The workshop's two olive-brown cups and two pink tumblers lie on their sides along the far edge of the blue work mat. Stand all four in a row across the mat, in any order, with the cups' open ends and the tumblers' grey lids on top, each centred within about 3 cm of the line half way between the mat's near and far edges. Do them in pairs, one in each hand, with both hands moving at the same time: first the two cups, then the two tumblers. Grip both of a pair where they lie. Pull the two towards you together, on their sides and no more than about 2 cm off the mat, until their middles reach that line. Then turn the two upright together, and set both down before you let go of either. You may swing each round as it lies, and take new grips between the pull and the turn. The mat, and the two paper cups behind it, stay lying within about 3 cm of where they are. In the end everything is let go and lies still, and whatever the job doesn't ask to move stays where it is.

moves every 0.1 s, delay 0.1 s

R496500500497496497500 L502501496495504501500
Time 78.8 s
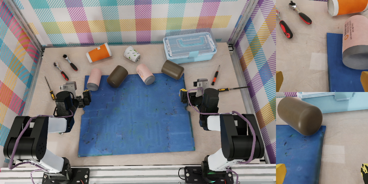C562 R560731377483544588598510514093 L417732377498547588600493505093

R493500500494492495500 L504503492490507502500
R491498503490487490500 L512496483486513505500
R491490507489483487500 L519484479484517507500
R490491509488481485500 L522474481485518508500
R488499505485479485500 L524474482484518509500
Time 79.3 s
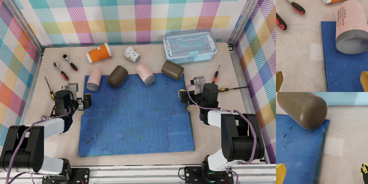C562 R559732379479555581597503523093 L419730372504558581600498497093

R487502502483478484500 L525485485480516512500
R487503502483478484500 L525494487477514514500
R488504502482479483500 L528496492478513515500
R489504501482480483500 L528496496479512516500
R491503501482481483500 L530499501478512516500
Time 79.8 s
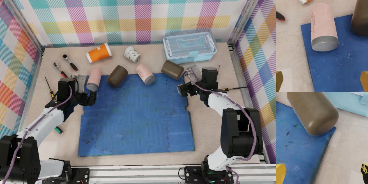C562 R556727386475569568589489544093 L431720372511572568597507477093

R494502501482482482500 L531499505479512516500
R497505497485487485500 L519501502484508513500
R497505496485487486500 L519504502485507512500
R496505497485487486500 L521505505484507513500
R496502500487488488500 L522503509486507512500
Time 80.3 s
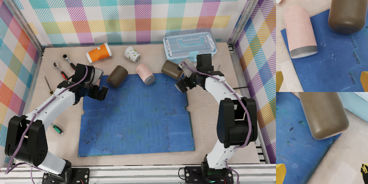C562 R553725390477582552577483561093 L444719376509585552592514462093

R494499503489488489500 L525502513488507510500
R494499504489489490500 L522503513488506510500
R492498508490489490500 L524503518489506509500
R491500509491489490500 L523506518490506508500
R492503506491490491500 L517509512491505508500
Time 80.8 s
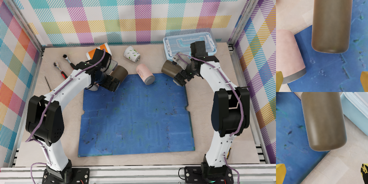C562 R549722397480588543565479573093 L458719387506591541586516452093

R494504505491491492500 L512509509492504507500
R496505502492493493500 L509509506493504507500
R497505500493494494500 L507507505494504506500
R497505498493495495500 L506506503495503506500
R497505498494496496500 L503505500496503505500
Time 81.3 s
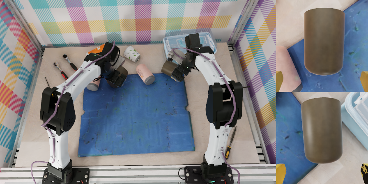C562 R547722402482591538558479579093 L463721393505593537584516449093

R498506499495497497500 L502506500496502504500
R498508499496498497500 L502507500497502504500
R497508501497498498500 L503508503498501503500
R496508502497498498500 L503509503498501503500
R496507503498498498500 L504507504499501502500
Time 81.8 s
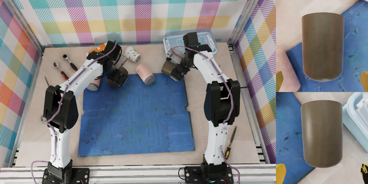C562 R546723403482592536556479580093 L464722394504593536584516448093

R497505502498498498500 L503505503
R498504500498499498500 L503503502
R499503500 L503502502
R500503500 L503502502
R499502500 L503502502
R499502500 L503502502
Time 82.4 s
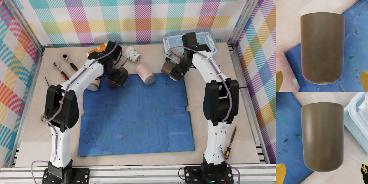C562 R545724403482592536556479581093 L464723395504593535584516448093

R499502500 L502502501
R499503500
R499503499
R500503498498499499500 L498500499
R500503497497499499500 L498500499
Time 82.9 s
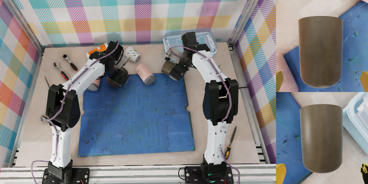C562 R545724404483592536555479580093 L465724395504593536583517447093

R500503497497499499500 L498501499
R501503497497499499500
R501504497497499499500
R501504497497499499500 L499501499
R501504497
R501503497
R501503497 L498501498
R501503497 L498501498
R501504497 L499501498
R501504496 L499501498
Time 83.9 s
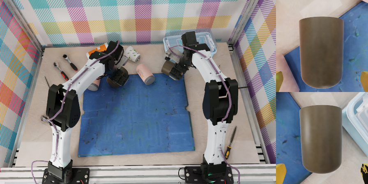C562 R545723404483592536555479581093 L465724395503593536583517447093

R501504496 L499501498
R501503497 L499501498
R501502497 L499501498
R501502497 L499501498
R499509504501499499500 L501504507501499500500
R497517511503499500500 L503507516504498498500
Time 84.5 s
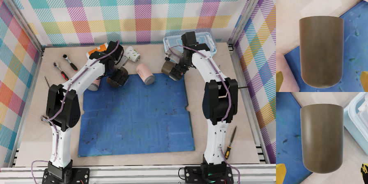C562 R545724404483592535555479581093 L465724395503593536583518447093

R496530514503498499500 L502518523504496498500
R495543513501498499500 L501526528504495498500
R494549510499499499500 L500531529504496497500
R493548509498500499500 L501532525504498497500
R494536510500501500500 L500524522504499497500
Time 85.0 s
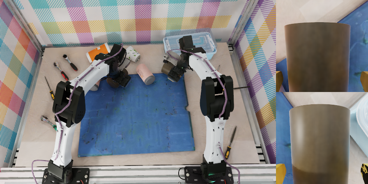C562 R544735408483592536554478582093 L466735399501594533583518447093

R494527510 L499518521505499497500
R496517508 L498512518505499497500
R497512507 L499506517505499496500
R498509504500502501460 L498502515504499496460
R499507503500502500460 L498500513504498497460
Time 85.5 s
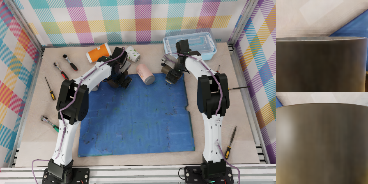C562 R542743411482592536553478582084 L467742402501594534583518447084

R499504503500502500460 L498500511503499497460
R499504502500502501460 L499500510503499497460
R499504502500502501460 L499500510503499497460
R499504502500502501460 L499500510503499497460
R498489501504502502490 L505488506506498494490
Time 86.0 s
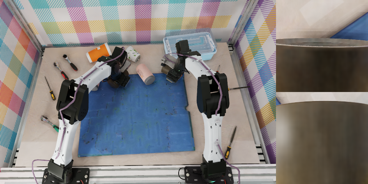C562 R542743411483592536553478582073 L467742403501594534583518447074

R496474500508503503490 L511475502508498491490
R496475485507504504490 L513475488507498489490
R496475469505504505490 L515476476506498487490
R496476474504503505490 L513477479504498489490
R495476474504503505490 L516477477504499489490
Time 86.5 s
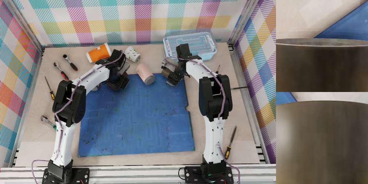C562 R542743402482592535556480581073 L466741396503594534584516448074

R494477474505503506490 L517477476505499488490
R494477466504503507490 L515477469504498489490
R493478461502503507490 L515478466503498489490
R492479461502503508490 L516478468503498488490
R492479463503502508490 L514478469503498488490
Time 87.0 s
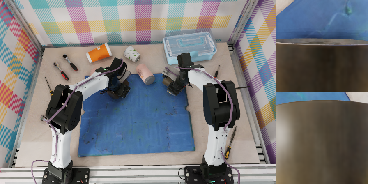C562 R542743390482593533559483579073 L468742385507594532585512448074

R492479461503502508490 L514477469503498488490
R492479461503503508490 L514478467503498489490
R491479463503503508490 L515477469504498489490
R491481464503503508490 L515478468504498488490
R492484463503503508490 L514480468504498488490
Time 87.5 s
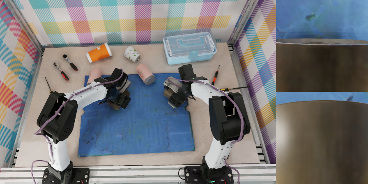C562 R542742372480594530562488578073 L469741369510595528585507448074

R493487463503502508490 L513482469504497488490
R494488469503502507490 L512483476504498489490
R493488478504501507490 L512484482504498490490
R494493486503501505490 L508489489503498492490
R495498490501500504490 L505495491501498494490
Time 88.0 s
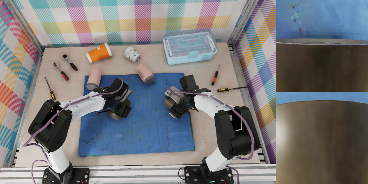C562 R542742358479594528564492576073 L471741357513595527585503448074

R496498493501500504519 L504494494501499495519
R497496495501501503519 L503493494500499495519
R502496493497502498517 L499496489494499499517
R508497489492503492500 L495498484489498503500
R510496487487504486500 L491496482483497507500
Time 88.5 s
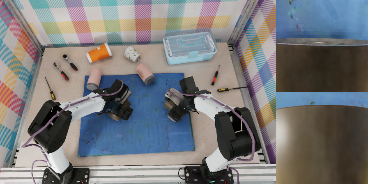C562 R542743356480594526564493576091 L470742356513596526585503448091

R512496487483504481500 L488496481478496509500
R511498485481504480500 L488498480475496511500
R513498483481504479500 L487498476474497512500
R514498481480504478500 L486498475473496512500
R514497481480504478500 L484497474473496512500
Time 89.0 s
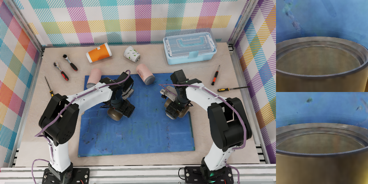C562 R542741357498599512564492576091 L471740356502600508585503447091

R513496482480504478500 L484496475473496512500
R514495481480504477500 L485495476473497513500
R513494483482504479500 L487495478475497512500
R512494484484503481500 L488494479478497510500
R511494485487503485500 L488494480482497508500
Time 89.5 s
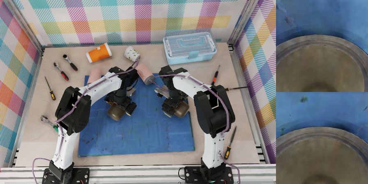C562 R542742358518598495564492576091 L471740356490599487585502448091

R510494486490502488500 L489495483485498506500
R510494486492502491460 L490495484488498504460
R510494486493501493460 L490496484490498503460
R510494487494501494460 L490495483491498502460
R510494487494501494460 L490495483491498502460
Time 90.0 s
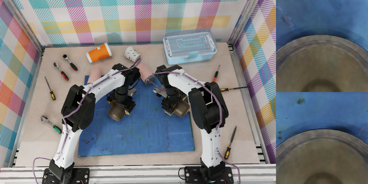C562 R541742358525596490565491576074 L471740356486597481585502448074

R510494487494501494460 L489495483491498502460
R506493491499500501490 L494492491498498499490
R501491496503500507490 L499488498506498495490
R499481498508499514490 L500478502513498492490
R495470501513499519490 L501469506521498489490
R493461504517499523490 L504460510525497486490
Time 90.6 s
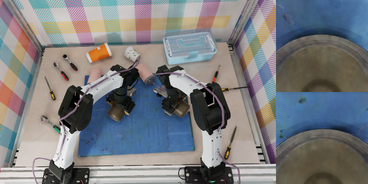C562 R541740358517598495566492575074 L471739356490599487585501448074

R492455507520498524490 L506453513528497485490
R492460507520498524490 L508455516529497483490
R491467507520497523490 L508461516529497483490
R490473507519497523490 L509468515528497483490
R489474508520496524490 L510469516529497482490
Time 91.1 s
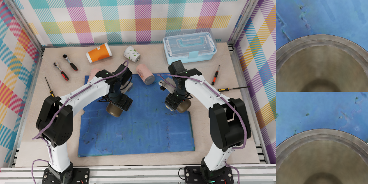C562 R540729361494599516568492573074 L471728358505599513586502449074

R489472510522496525490 L512467518531498481490
R489470511524496525490 L513464519532498480490
R488469512526496525490 L513462520533498479490
R487468513527495525490 L514460521534499478490
R487468513527496526490 L513460520535499478490
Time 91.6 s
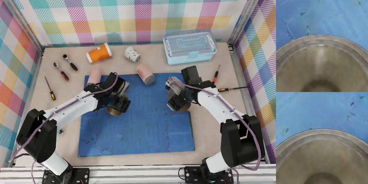C562 R539726361471589535569495572074 L471725359520590539586502450074

R488467513527496526490 L513458520536500478490
R488467512528496526490 L513457518537500477490
R489465511529496526490 L513454518538500476490
R489464510531495526490 L513451516539499476490
R490461510532495526490 L512447516540499475490
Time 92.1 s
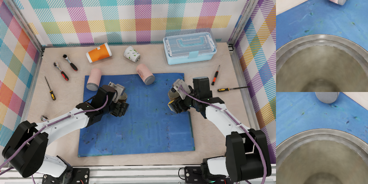C562 R538725362451570552571497571074 L471725360533572561587502450074

R492468508529496524490 L511455513537500476490
R493472507526496522490 L508462511534500478490
R494473506523496518490 L508463511529500481490
R495477505520496515490 L508467509525500484490
R495480503517497513490 L507469507523500485490
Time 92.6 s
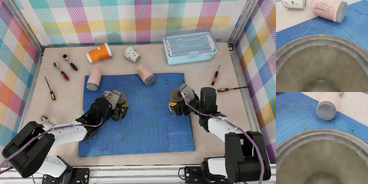C562 R537726362439548563572499570074 L472727360542550576587502451074

R496483501515497512490 L505471504521500486490
R497483500514497511490 L504472503519500487490
R498483501512498508490 L504470503517500488490
R498483500511498506490 L504470504516500489490
R498485500509498505490 L503473503514500491490
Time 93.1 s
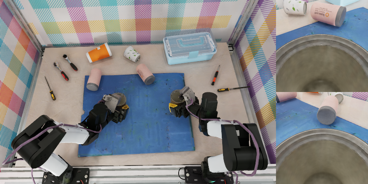C562 R537727362436538566572501569074 L472729361545541580587502451074

R498489499508498505490 L503477502512500492490
R499490498506498504490 L502476501511500492490
R499488498507498504490 L503474501511500492490
R499484499508498503490 L503473501511500492490
R498485498507498503490 L503473502510500493490
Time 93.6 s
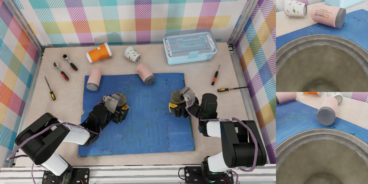C562 R537728362435536567573502569074 L472729361545538581587502451074

R498486498507497503490 L502474501510500493490
R499486498507498503490 L502475501509500493490
R498486498507498503490 L502475501509500493490
R499487498506498503490 L502475501509500493490
R499487498506498503490 L502475501509500493490
R499487498506497503490 L502475501509500493490
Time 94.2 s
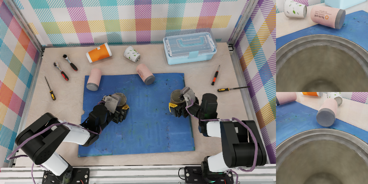C562 R537728363435535567573502569074 L472729361545538581587502450074

R499487498506498503490 L502475502509500493490
R498487498506498503490 L503475503509499493490
R498487498506498503490 L503476503508499494490
R498487498506497502490 L502478503507500494490
R498487498507497502490 L502480503506500495490
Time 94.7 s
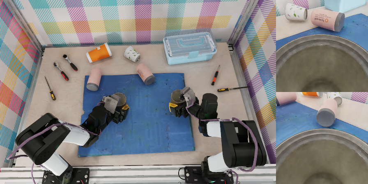C562 R537728363435535567573502569074 L472728360546535582587502451074

R498487498507497502490 L501481503506500495490
R498487498506497502490 L501481503506500495490
R498487498507497502490 L501482503506500495490
R498487498507497502490 L501482503506500495490
R498487498507497502490 L501482503506500495490
R498487498507497502490 L501482503506500495490
R498487498506497502490 L501483503506500496490
R498488498506498502490 L501483502505500496490
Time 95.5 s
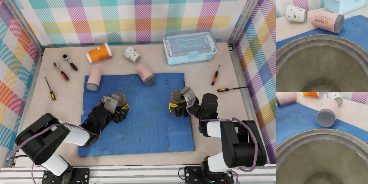C562 R537727362434534567572502570074 L472727360546534582587502451074

R499489499505499502490 L501483502505500496490
R499490499505499501490 L501484502505500496490
R499490500505499501490 L501484502505500496490
R500491500504499501490 L501485502505500496490
R500491500504499501490 L501485502505500496490
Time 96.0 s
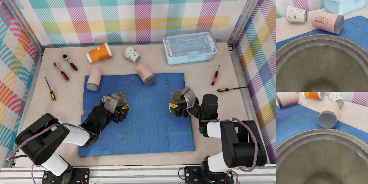C562 R537727362433533567571502570074 L472727360546533582587502451074

R500491500504500501490 L501485502505500496490
R500491500504500501490 L501484503505500496490
R500492500504500501490 L501484503505500496490
R500491500504500501490 L501485502505500496490
R500492500504500501490 L501486502504500496490
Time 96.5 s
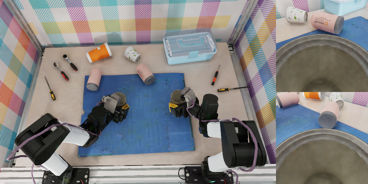C562 R537726362433533567571502570074 L472726361546533582587502451074

R500492500503500501490 L501487502504500496490
R500492500503500501490 L501487502504500497490
R500492500503500501490 L501487502504500497490
R499492502506500501490 L501486503507500494490
R498493504509499501490 L502484504509500492490
R497499503509499500490 L502492503509500492490
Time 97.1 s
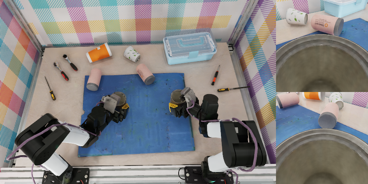C562 R537726362433532567571500570074 L472725361547530583587501451074

R496506502507499500490 L501503502507499493490
R496509499504499500490 L499514500502499497490
R498510499503500500490 L498516499500500499490
R498510498501500500490 L499513499499500499490
R499512497499500500490 L499516498498500500490
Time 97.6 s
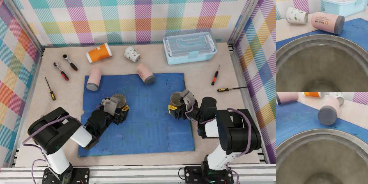C562 R537732363433530568571499570074 L472730361547527584587501451074

R499512495497500499490 L498516497497500501490
R499513494495501499490 L497517497496500502490
R500514492494501499490 L497518496494500503490
R500515492493501499490 L497520495494500504490
R500510495492502499519 L496517494492500505519
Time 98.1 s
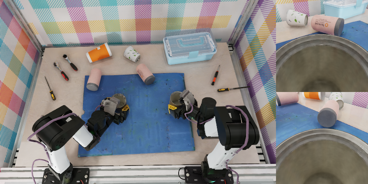C562 R536732363433528568571498571074 L472730361547525585587500451074

R500504499492502498519 L495513493491500506519
R500496500490503498518 L496499494490500507518
R500483504491505497500 L497484496490500506500
R499467506493505496500 L496470495490500506500
R497461504492505497500 L496466494489500507500
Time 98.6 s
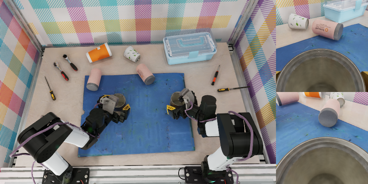C562 R536728363433532567571500571092 L472722360547525584587501451092

R498458504491505497500 L495464492487501505500
R499458504490506496500 L494466491485502503500
R498467508488509494500 L483485498481503501500
R497474510488511493500 L473502505478503499500
R498486509488511493500 L471517508478503499500
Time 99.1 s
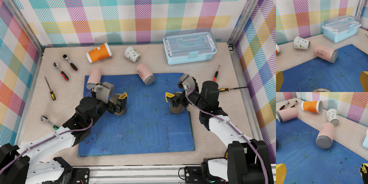C562 R533706368436533569572497569092 L469696361548522585587497451092

R496501513487512491500 L473526508478502500500
R492511519487513490500 L475524508481503501500
R486517525487513489500 L471521512483501501500
R493518520489512491500 L479519509486501501500
R494516519491513491500 L480522508486500502493
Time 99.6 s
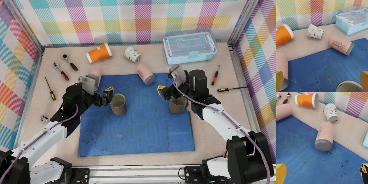C562 R525705374444546569577498564092 L454700368543535583590489458092

R492512519493513491500 L477524509487499502493
R485511523493512490500 L467523515487496503500
R491509518494510492500 L474519511489497502500
R493513516495510492493 L477521510491496504500
R492516515495510492493 L476525510492494505500
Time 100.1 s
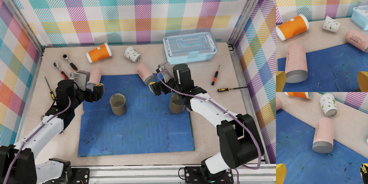C562 R519711382455557569582496557089 L442705374535543583594489467086

R485519517495509491500 L469530515492490507500
R489515513495508492500 L472524514493491506500
R495516512496509493500 L479526511495492506500
R498516510497509493500 L486525510496493506500
R497518510497508494500 L489528509496494506500
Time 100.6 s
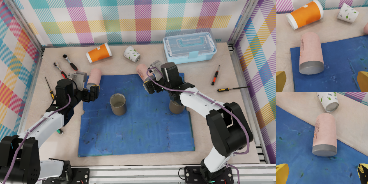C562 R513717386461563568584494554085 L435714377525551582597493475086

R497517509497507494500 L490530506495494506500
R498512509499506495500 L491527503495495505500
R499506509500506496500 L492525501495496504500
R499503507500505496500 L495522499496497503500
R499501508501505497500 L498521500496498502500
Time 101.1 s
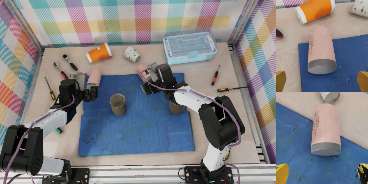C562 R511725387466567566585492552085 L432721380516554582598498482086

R499502508501504498500 L500520501496499502500
R499504508501504498500 L501520502495500501500
R498504509501503499500 L501520502495500501500
R498502510502503499500 L501518503496500501500
R498498510503503499500 L501514502497500501500
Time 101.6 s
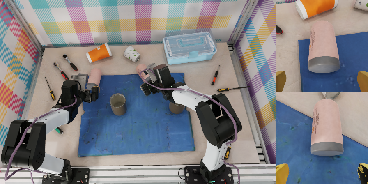C562 R510728388467569565585492551085 L431725381514556582599499484086

R498495509503503499500 L501510501
R499493509503503499500 L501508501
R499493508503503499500 L501508500497500500500
R499494507502503499500 L501509500497500500500
R500496506502503499500 L501509499496500500500
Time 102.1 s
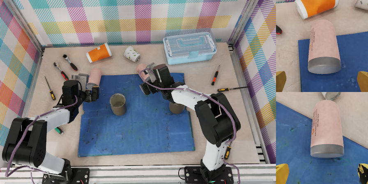C562 R510728389467568565585492551085 L431726381514556582599499484086

R500496506502503499500 L501510499496500500500
R500496506502503499500 L501509499496500500500
R500496506502503499500 L501510499496500500500
R500496506502503499500 L501510499496500500500
R500497505502503499500 L501510499496500500500
R500498504 L501510499496500500500
R500499502 L501510499496500500500
L501508500497500500500
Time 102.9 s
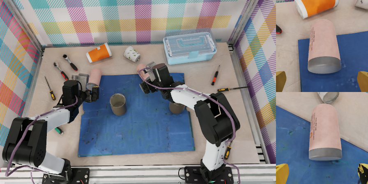C562 R510727390469567567586491550085 L432727381514557581599500484086

L500505500
hold
hold
hold
hold
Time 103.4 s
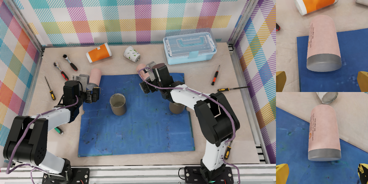C562 R510727390469567568587490549085 L432728381514558581599499484086

hold
hold
hold
hold
hold
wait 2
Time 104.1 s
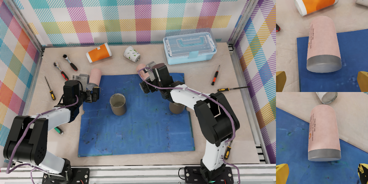C562 R510727391470567568587490549085 L432728382514557581599499484086

hold
R499503506500498500500 L501502506499499499500
R498507512501497500500 L502504513500497498500
R494515520500496500500 L505509524500496498500
R490522523500494501500 L507512530500495499500
R489525527500495501500 L507513535502497499500
R490525527500496501500 L505512536504498499500
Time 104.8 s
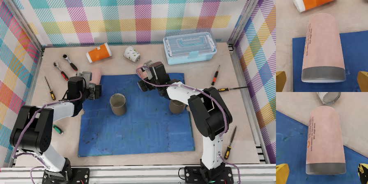C562 R507733396469568567586490550085 L433733388512561578599499486086

R490521525501496501500 L502511534505498499500
R491518523501496501500 L500510531505498499500
R494512517501496501500 L499504525505498499500
R497509512501497501500 L498500519505499499500
R500504506501497501460 L498495513505499499460
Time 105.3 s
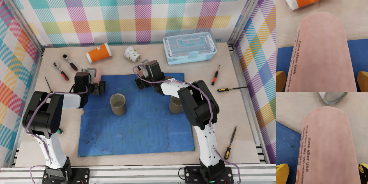C562 R503742405469568566586490551085 L435741398511563577599499486086

R501501504500497501460 L498494509505499499460
R502500503500497501460 L499493507505499499460
R501500502500497501460 L499493506505499499460
R502500502500497501460 L498493506505499499460
R502500502500497501460 L498493506505499499460
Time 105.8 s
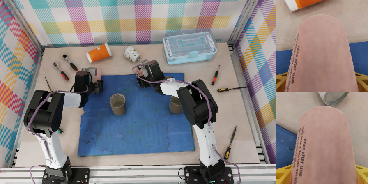C562 R503743406468568566586490551060 L435742399511563577599499486059

R503488498505499498490 L499484500507497497490
R505476494510501496490 L500475495510494496490
R507475481513502492490 L499475482510489493490
R510474468514503488490 L497475471509485492490
R510475460514502487490 L499476467509484491490
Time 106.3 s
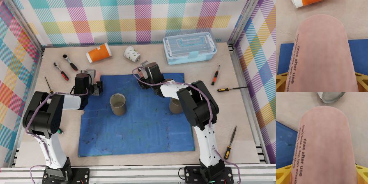C562 R504742401474566570586482548060 L435741394507562578600496494059

R510476460514502487490 L498478467509484490490
R512475468513502489490 L496479471509484490490
R514478467512503490490 L494480471509484491490
R515479466511503491490 L495481470510484491490
R515480465511502492490 L495482470509484491490
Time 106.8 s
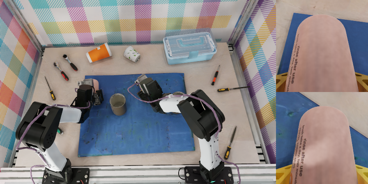C562 R505742385483564575582467547060 L435741380500562579599489508059

R515480465510502493490 L494486467507484492490
R516481465509503495490 L492489465506483493490
R516482465508504496490 L490494462504483494490
R518486464506504495490 L490497460503484495490
R520489462505503495490 L490497460503485495490
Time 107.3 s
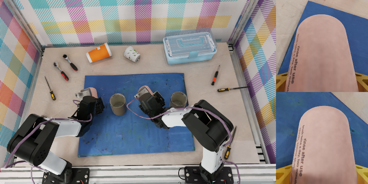C562 R508741369489561578578456546060 L436739367494559580596481522059

R523494460503503494490 L490497460503486495490
R521495471502503495490 L489497472503488497490
R518496478502503496490 L490499478502491498490
R517497481501503497490 L492500481502493499490
R516499482500501497490 L494501483500496500490
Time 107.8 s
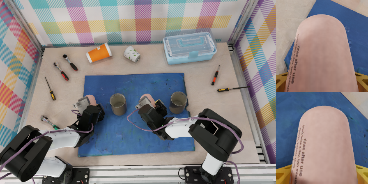C562 R510740358491560580575452545060 L437738357489558581592475530059

R514499486 L494502487
R510496493496497497490 L494501492496498499490
R506494495492493495490 L496499494493498497490
R507489492487488492490 L497495491487498496490
R507483491484484490490 L499490490482497494490
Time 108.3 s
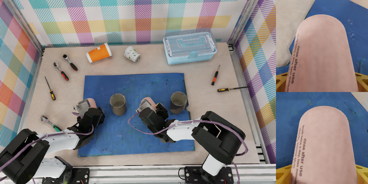C562 R511740354490564577572451550060 L437739353489562578592476532059

R508477491482481488490 L496486488480496493490
R510476489480479486490 L494487484477496492490
R511484487478478483490 L493493481475496493490
R513492484477478481490 L494497480473496493490
R515496482478478480490 L496497481473496493490
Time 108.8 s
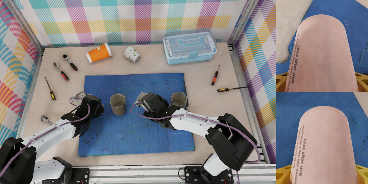C562 R511730357485577562556454570060 L438730354494577564587474541059

R516499482478478479490 L497498481474496493490
R516501484478478479490 L497499481474496492490
R516501484479478478490 L497498480474496492490
R517499484480479479490 L497497481474495491490
R517497484481479479490 L498496481474496491490
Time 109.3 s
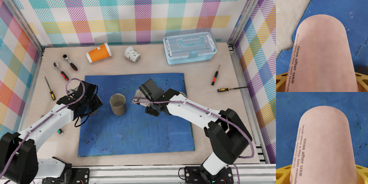C562 R512725357492590544526460588060 L439725354500592540582477553059

R519497486483480476490 L499496480475496490490
R521496488485480474490 L499497479475496490490
R520497487485480473490 L500497479474497490490
R520497487486479472490 L500497480474498490490
R520497488487480472490 L501496480475498489490
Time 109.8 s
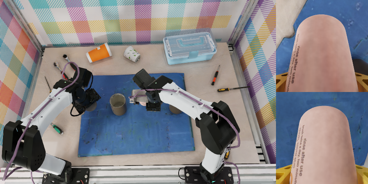C562 R512721359503594534501466594060 L439722355508598521577481561059

R519497487487479472490 L501497478475498488490
R520497487488479472490 L502497477474498488490
R520497488489480471490 L502497478474499488490
R520498489491480470490 L503496478474499487490
R519498490492480470490 L503496477474498487490
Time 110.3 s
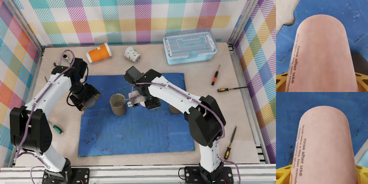C562 R511720361519593531473475593060 L439720356520598499572486568059

R520498490493480470490 L503495477474498486490
R520497492494481470490 L503495476474498486490
R518497494495482470490 L503496479475498486490
R515499495496482471490 L503497480476498486490
R515501493496484472490 L503497482478498488490
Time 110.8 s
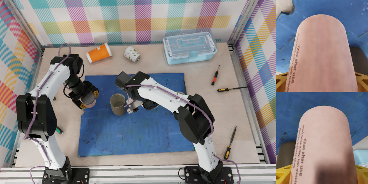C562 R510721362536585538447485583060 L439721357533592479567493574059

R517502492496485474490 L502497482479498489490
R518501492496487476490 L502496482481498490490
R517500493496490479490 L502496483483499491490
R516502493496492482490 L501497483485499493490
R517503492496494484490 L501496482487500494490
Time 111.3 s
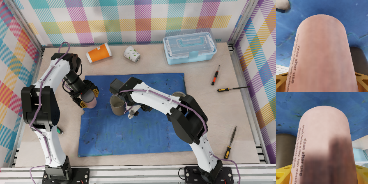C562 R509722362542579545436492576060 L439724358540587470566496575059

R517501492496495487490 L502494481488500495490
R518500492495497488490 L502492480489499495490
R518501491495497488490 L502492480489499495490
R518501491495497489490 L501492480489499495490
R519501491495498489490 L501492480489499496490
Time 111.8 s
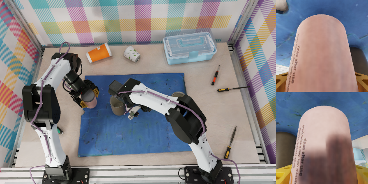C562 R508722363544577546434493574060 L439724359540586469566496575059

R518501491495498489490 L501492480489499496490
R519501491495498489490 L501492480489499496490
R519501491495498489490 L501492480489499496490
R519501491495498489490 L501492480489499496490
R519501491495498489490 L501493480489499496490
R518501490495498489490 L501493481489499496490
R517501491495498490490 L501493482490499496490
R514499492495499492490 L501494483490499497490
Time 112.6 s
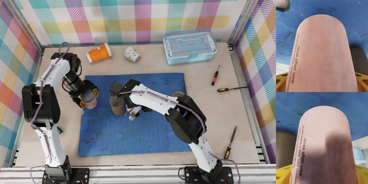C562 R510723362545576546433495574060 L439724358541585468566497575059

R512498493496499493490 L501494483491499497490
R512498493496499493490 L501495484491499497490
R512498493496499493490 L501495484491499497490
R512499493496499493490 L501495484491499497490
R512499493496499493490 L501495484491499498490
R512499493496499493490 L501495484491499498490
R512499492495499494490 L501495485492500498490
R512499492495499494490 L501496486492500498490
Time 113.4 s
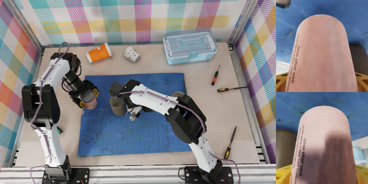C562 R510723362546576546432497573060 L439723357542584467565497576059

R510499493496500494490 L501496486492500498490
R509498494497500496490 L501496487493499498490
R508498495497500496490 L500496488493499499490
R507498495497500496490 L500496488493499499490
R507498495497500496490 L500496488493499499490
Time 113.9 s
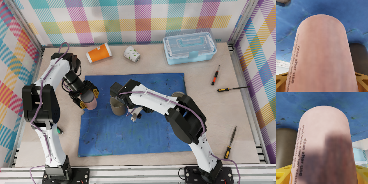C562 R511723362548575545432499573060 L439723357543584466566497575059

R505504499499500499490 L504505487494499499490
R502509503501501501490 L507513486495499500490
R504516504 L509518482495499500490
R505518505501502501490 L509519483496499500490
R504520503 L508518488497499500490
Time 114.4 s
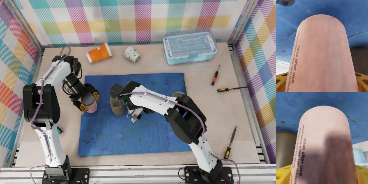C562 R511726361548575545432499573060 L439727354543582463565501576059

R504520503 L507518491497499500490
R505520502499502499490 L505516493
R505519501 L504515492496499500490
R505513501498502499490 L504514491496499500490
R506513500498502499490 L504514491496499500490
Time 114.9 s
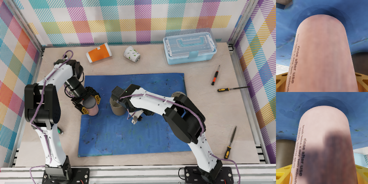C562 R512730361547575546432499573060 L440731353542582462565501576059

R506513499497502499490 L503514491496500501490
R506513499497502499490 L503514491496500501490
R506500497494502501534 L493513498499501504534
R507487495492501504534 L483511505501502508534
R512474496489501505528 L470507509502503512528
R515460496487501506500 L461500511501504515500
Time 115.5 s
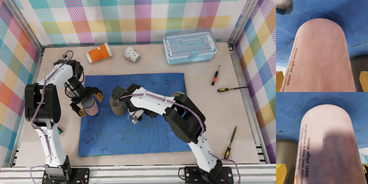C562 R513730361548576544432501573092 L439732354540584463566502575092

R515447498488500508500 L455496518504503515500
R515441497489500509500 L455494517503503515500
R517443495489499509500 L457495514502503515500
R516441498490501511500 L463483517507504513500
R516437502492502514500 L468471521513506510500
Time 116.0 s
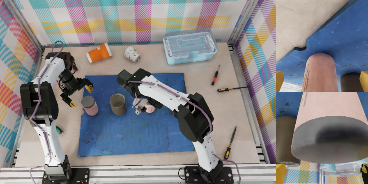C562 R517713365542583536432502574092 L424729368526594477566500575092

R507452497498505516500 L483463505514508508500
R501471488501507516500 L497459488514510507500
R495488481502508515500 L507457476513511506500
R494495478503511516500 L512456473512512505500
R493497478504513517500 L516460474510513505500
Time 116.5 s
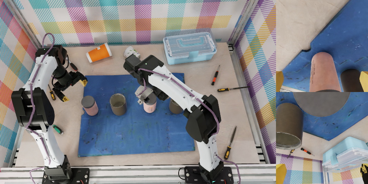C562 R520703366534587536438492578092 L421717368521597490571491570092

R493494478506514519500 L517465471507513505500
R493491483506512517500 L511476473503510505500
R493491482506514516500 L517480474501512503500
R494493482505517515500 L524482477501514501500
R496496480504517514500 L528484479501515500500
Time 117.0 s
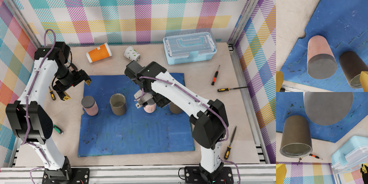C562 R519703359530588537451481585092 L430706362519598498581486557092

R495493481503516512500 L529486482499514499500
R495490483503514511500 L525489486498511498500
R494488484502513509500 L522491489497509497500
R497487484501511508500 L520497490495508497500
R498486486501510507500 L517501490494507497500
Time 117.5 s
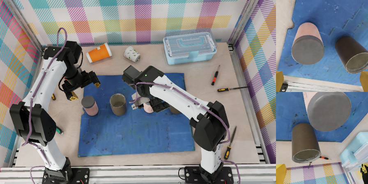C562 R518704356531588537463475590092 L439703359521598495588484546092

R498487489500508507500 L514503491494505498500
R497487490500506506500 L512499492495504499500
R496487489500504506500 L511495493497503499500
R496489488500504505500 L511494493
R496489488500503505500 L510494492498501500500
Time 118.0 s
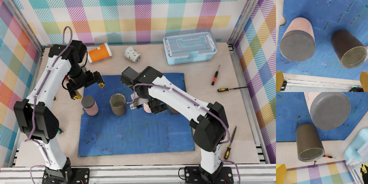C562 R517702353531588536469474591092 L444702359522597492589483542092

R497489490501503504500 L509495492
R498489492501503504500 L506497493
R499489494500503504500 L504498493
R501489495500503504500 L502500493
R501489496500503504500 L502500494
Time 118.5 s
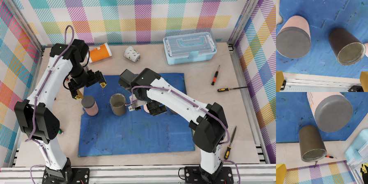C562 R516702352531588536469473591092 L445701359523597492590482540092

R501490496500503504500 L503500494
R500490496500503504500 L503500494
R500490496500502504500 L503500494
R500491496500502504500 L503500494
R500491496500502504500 L503500494
R500491496500502504500 L502500495
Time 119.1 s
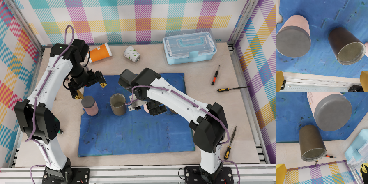C562 R516702352531588536470473591092 L446701359523597492590483541092

R500491496500502504500 L501500496
R500491496500502504500 L500500497
R500491496500502504500 L500500498
R500492496500502504500 L500500498
R500493496500502504500 L500500498
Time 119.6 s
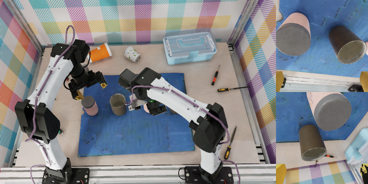C562 R516701352531588536470473592092 L446701358522597491590483541092

R500494496500501503500 L500500498
R500495497500501503500 L500500498
R500495497500501503500 L500500498
R500495497500501503500 L500500498
R500495497500500503500
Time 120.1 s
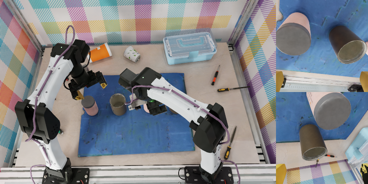C562 R516701351531588536472473592092 L446701358522597490590484541092

R500495497500500503500
R499495497500500503500
R499496497
R499496497
R499496497
R499496497
R499496497
R499496497
R499496497
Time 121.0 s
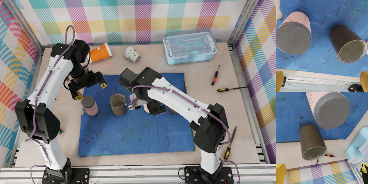C562 R516700351531588536472472592092 L446701357522597490589484542092

R500498498
hold
hold
hold
hold
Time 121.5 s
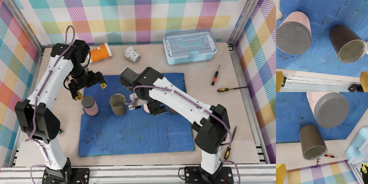C562 R516699351529589536472471592092 L446701357522597490590484542092

hold
hold
hold
hold
hold
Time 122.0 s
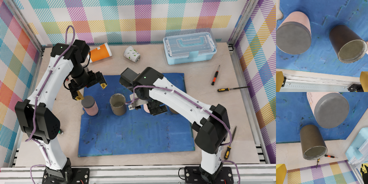C562 R516699351529589536472472592092 L446701357522597490590484542092

done
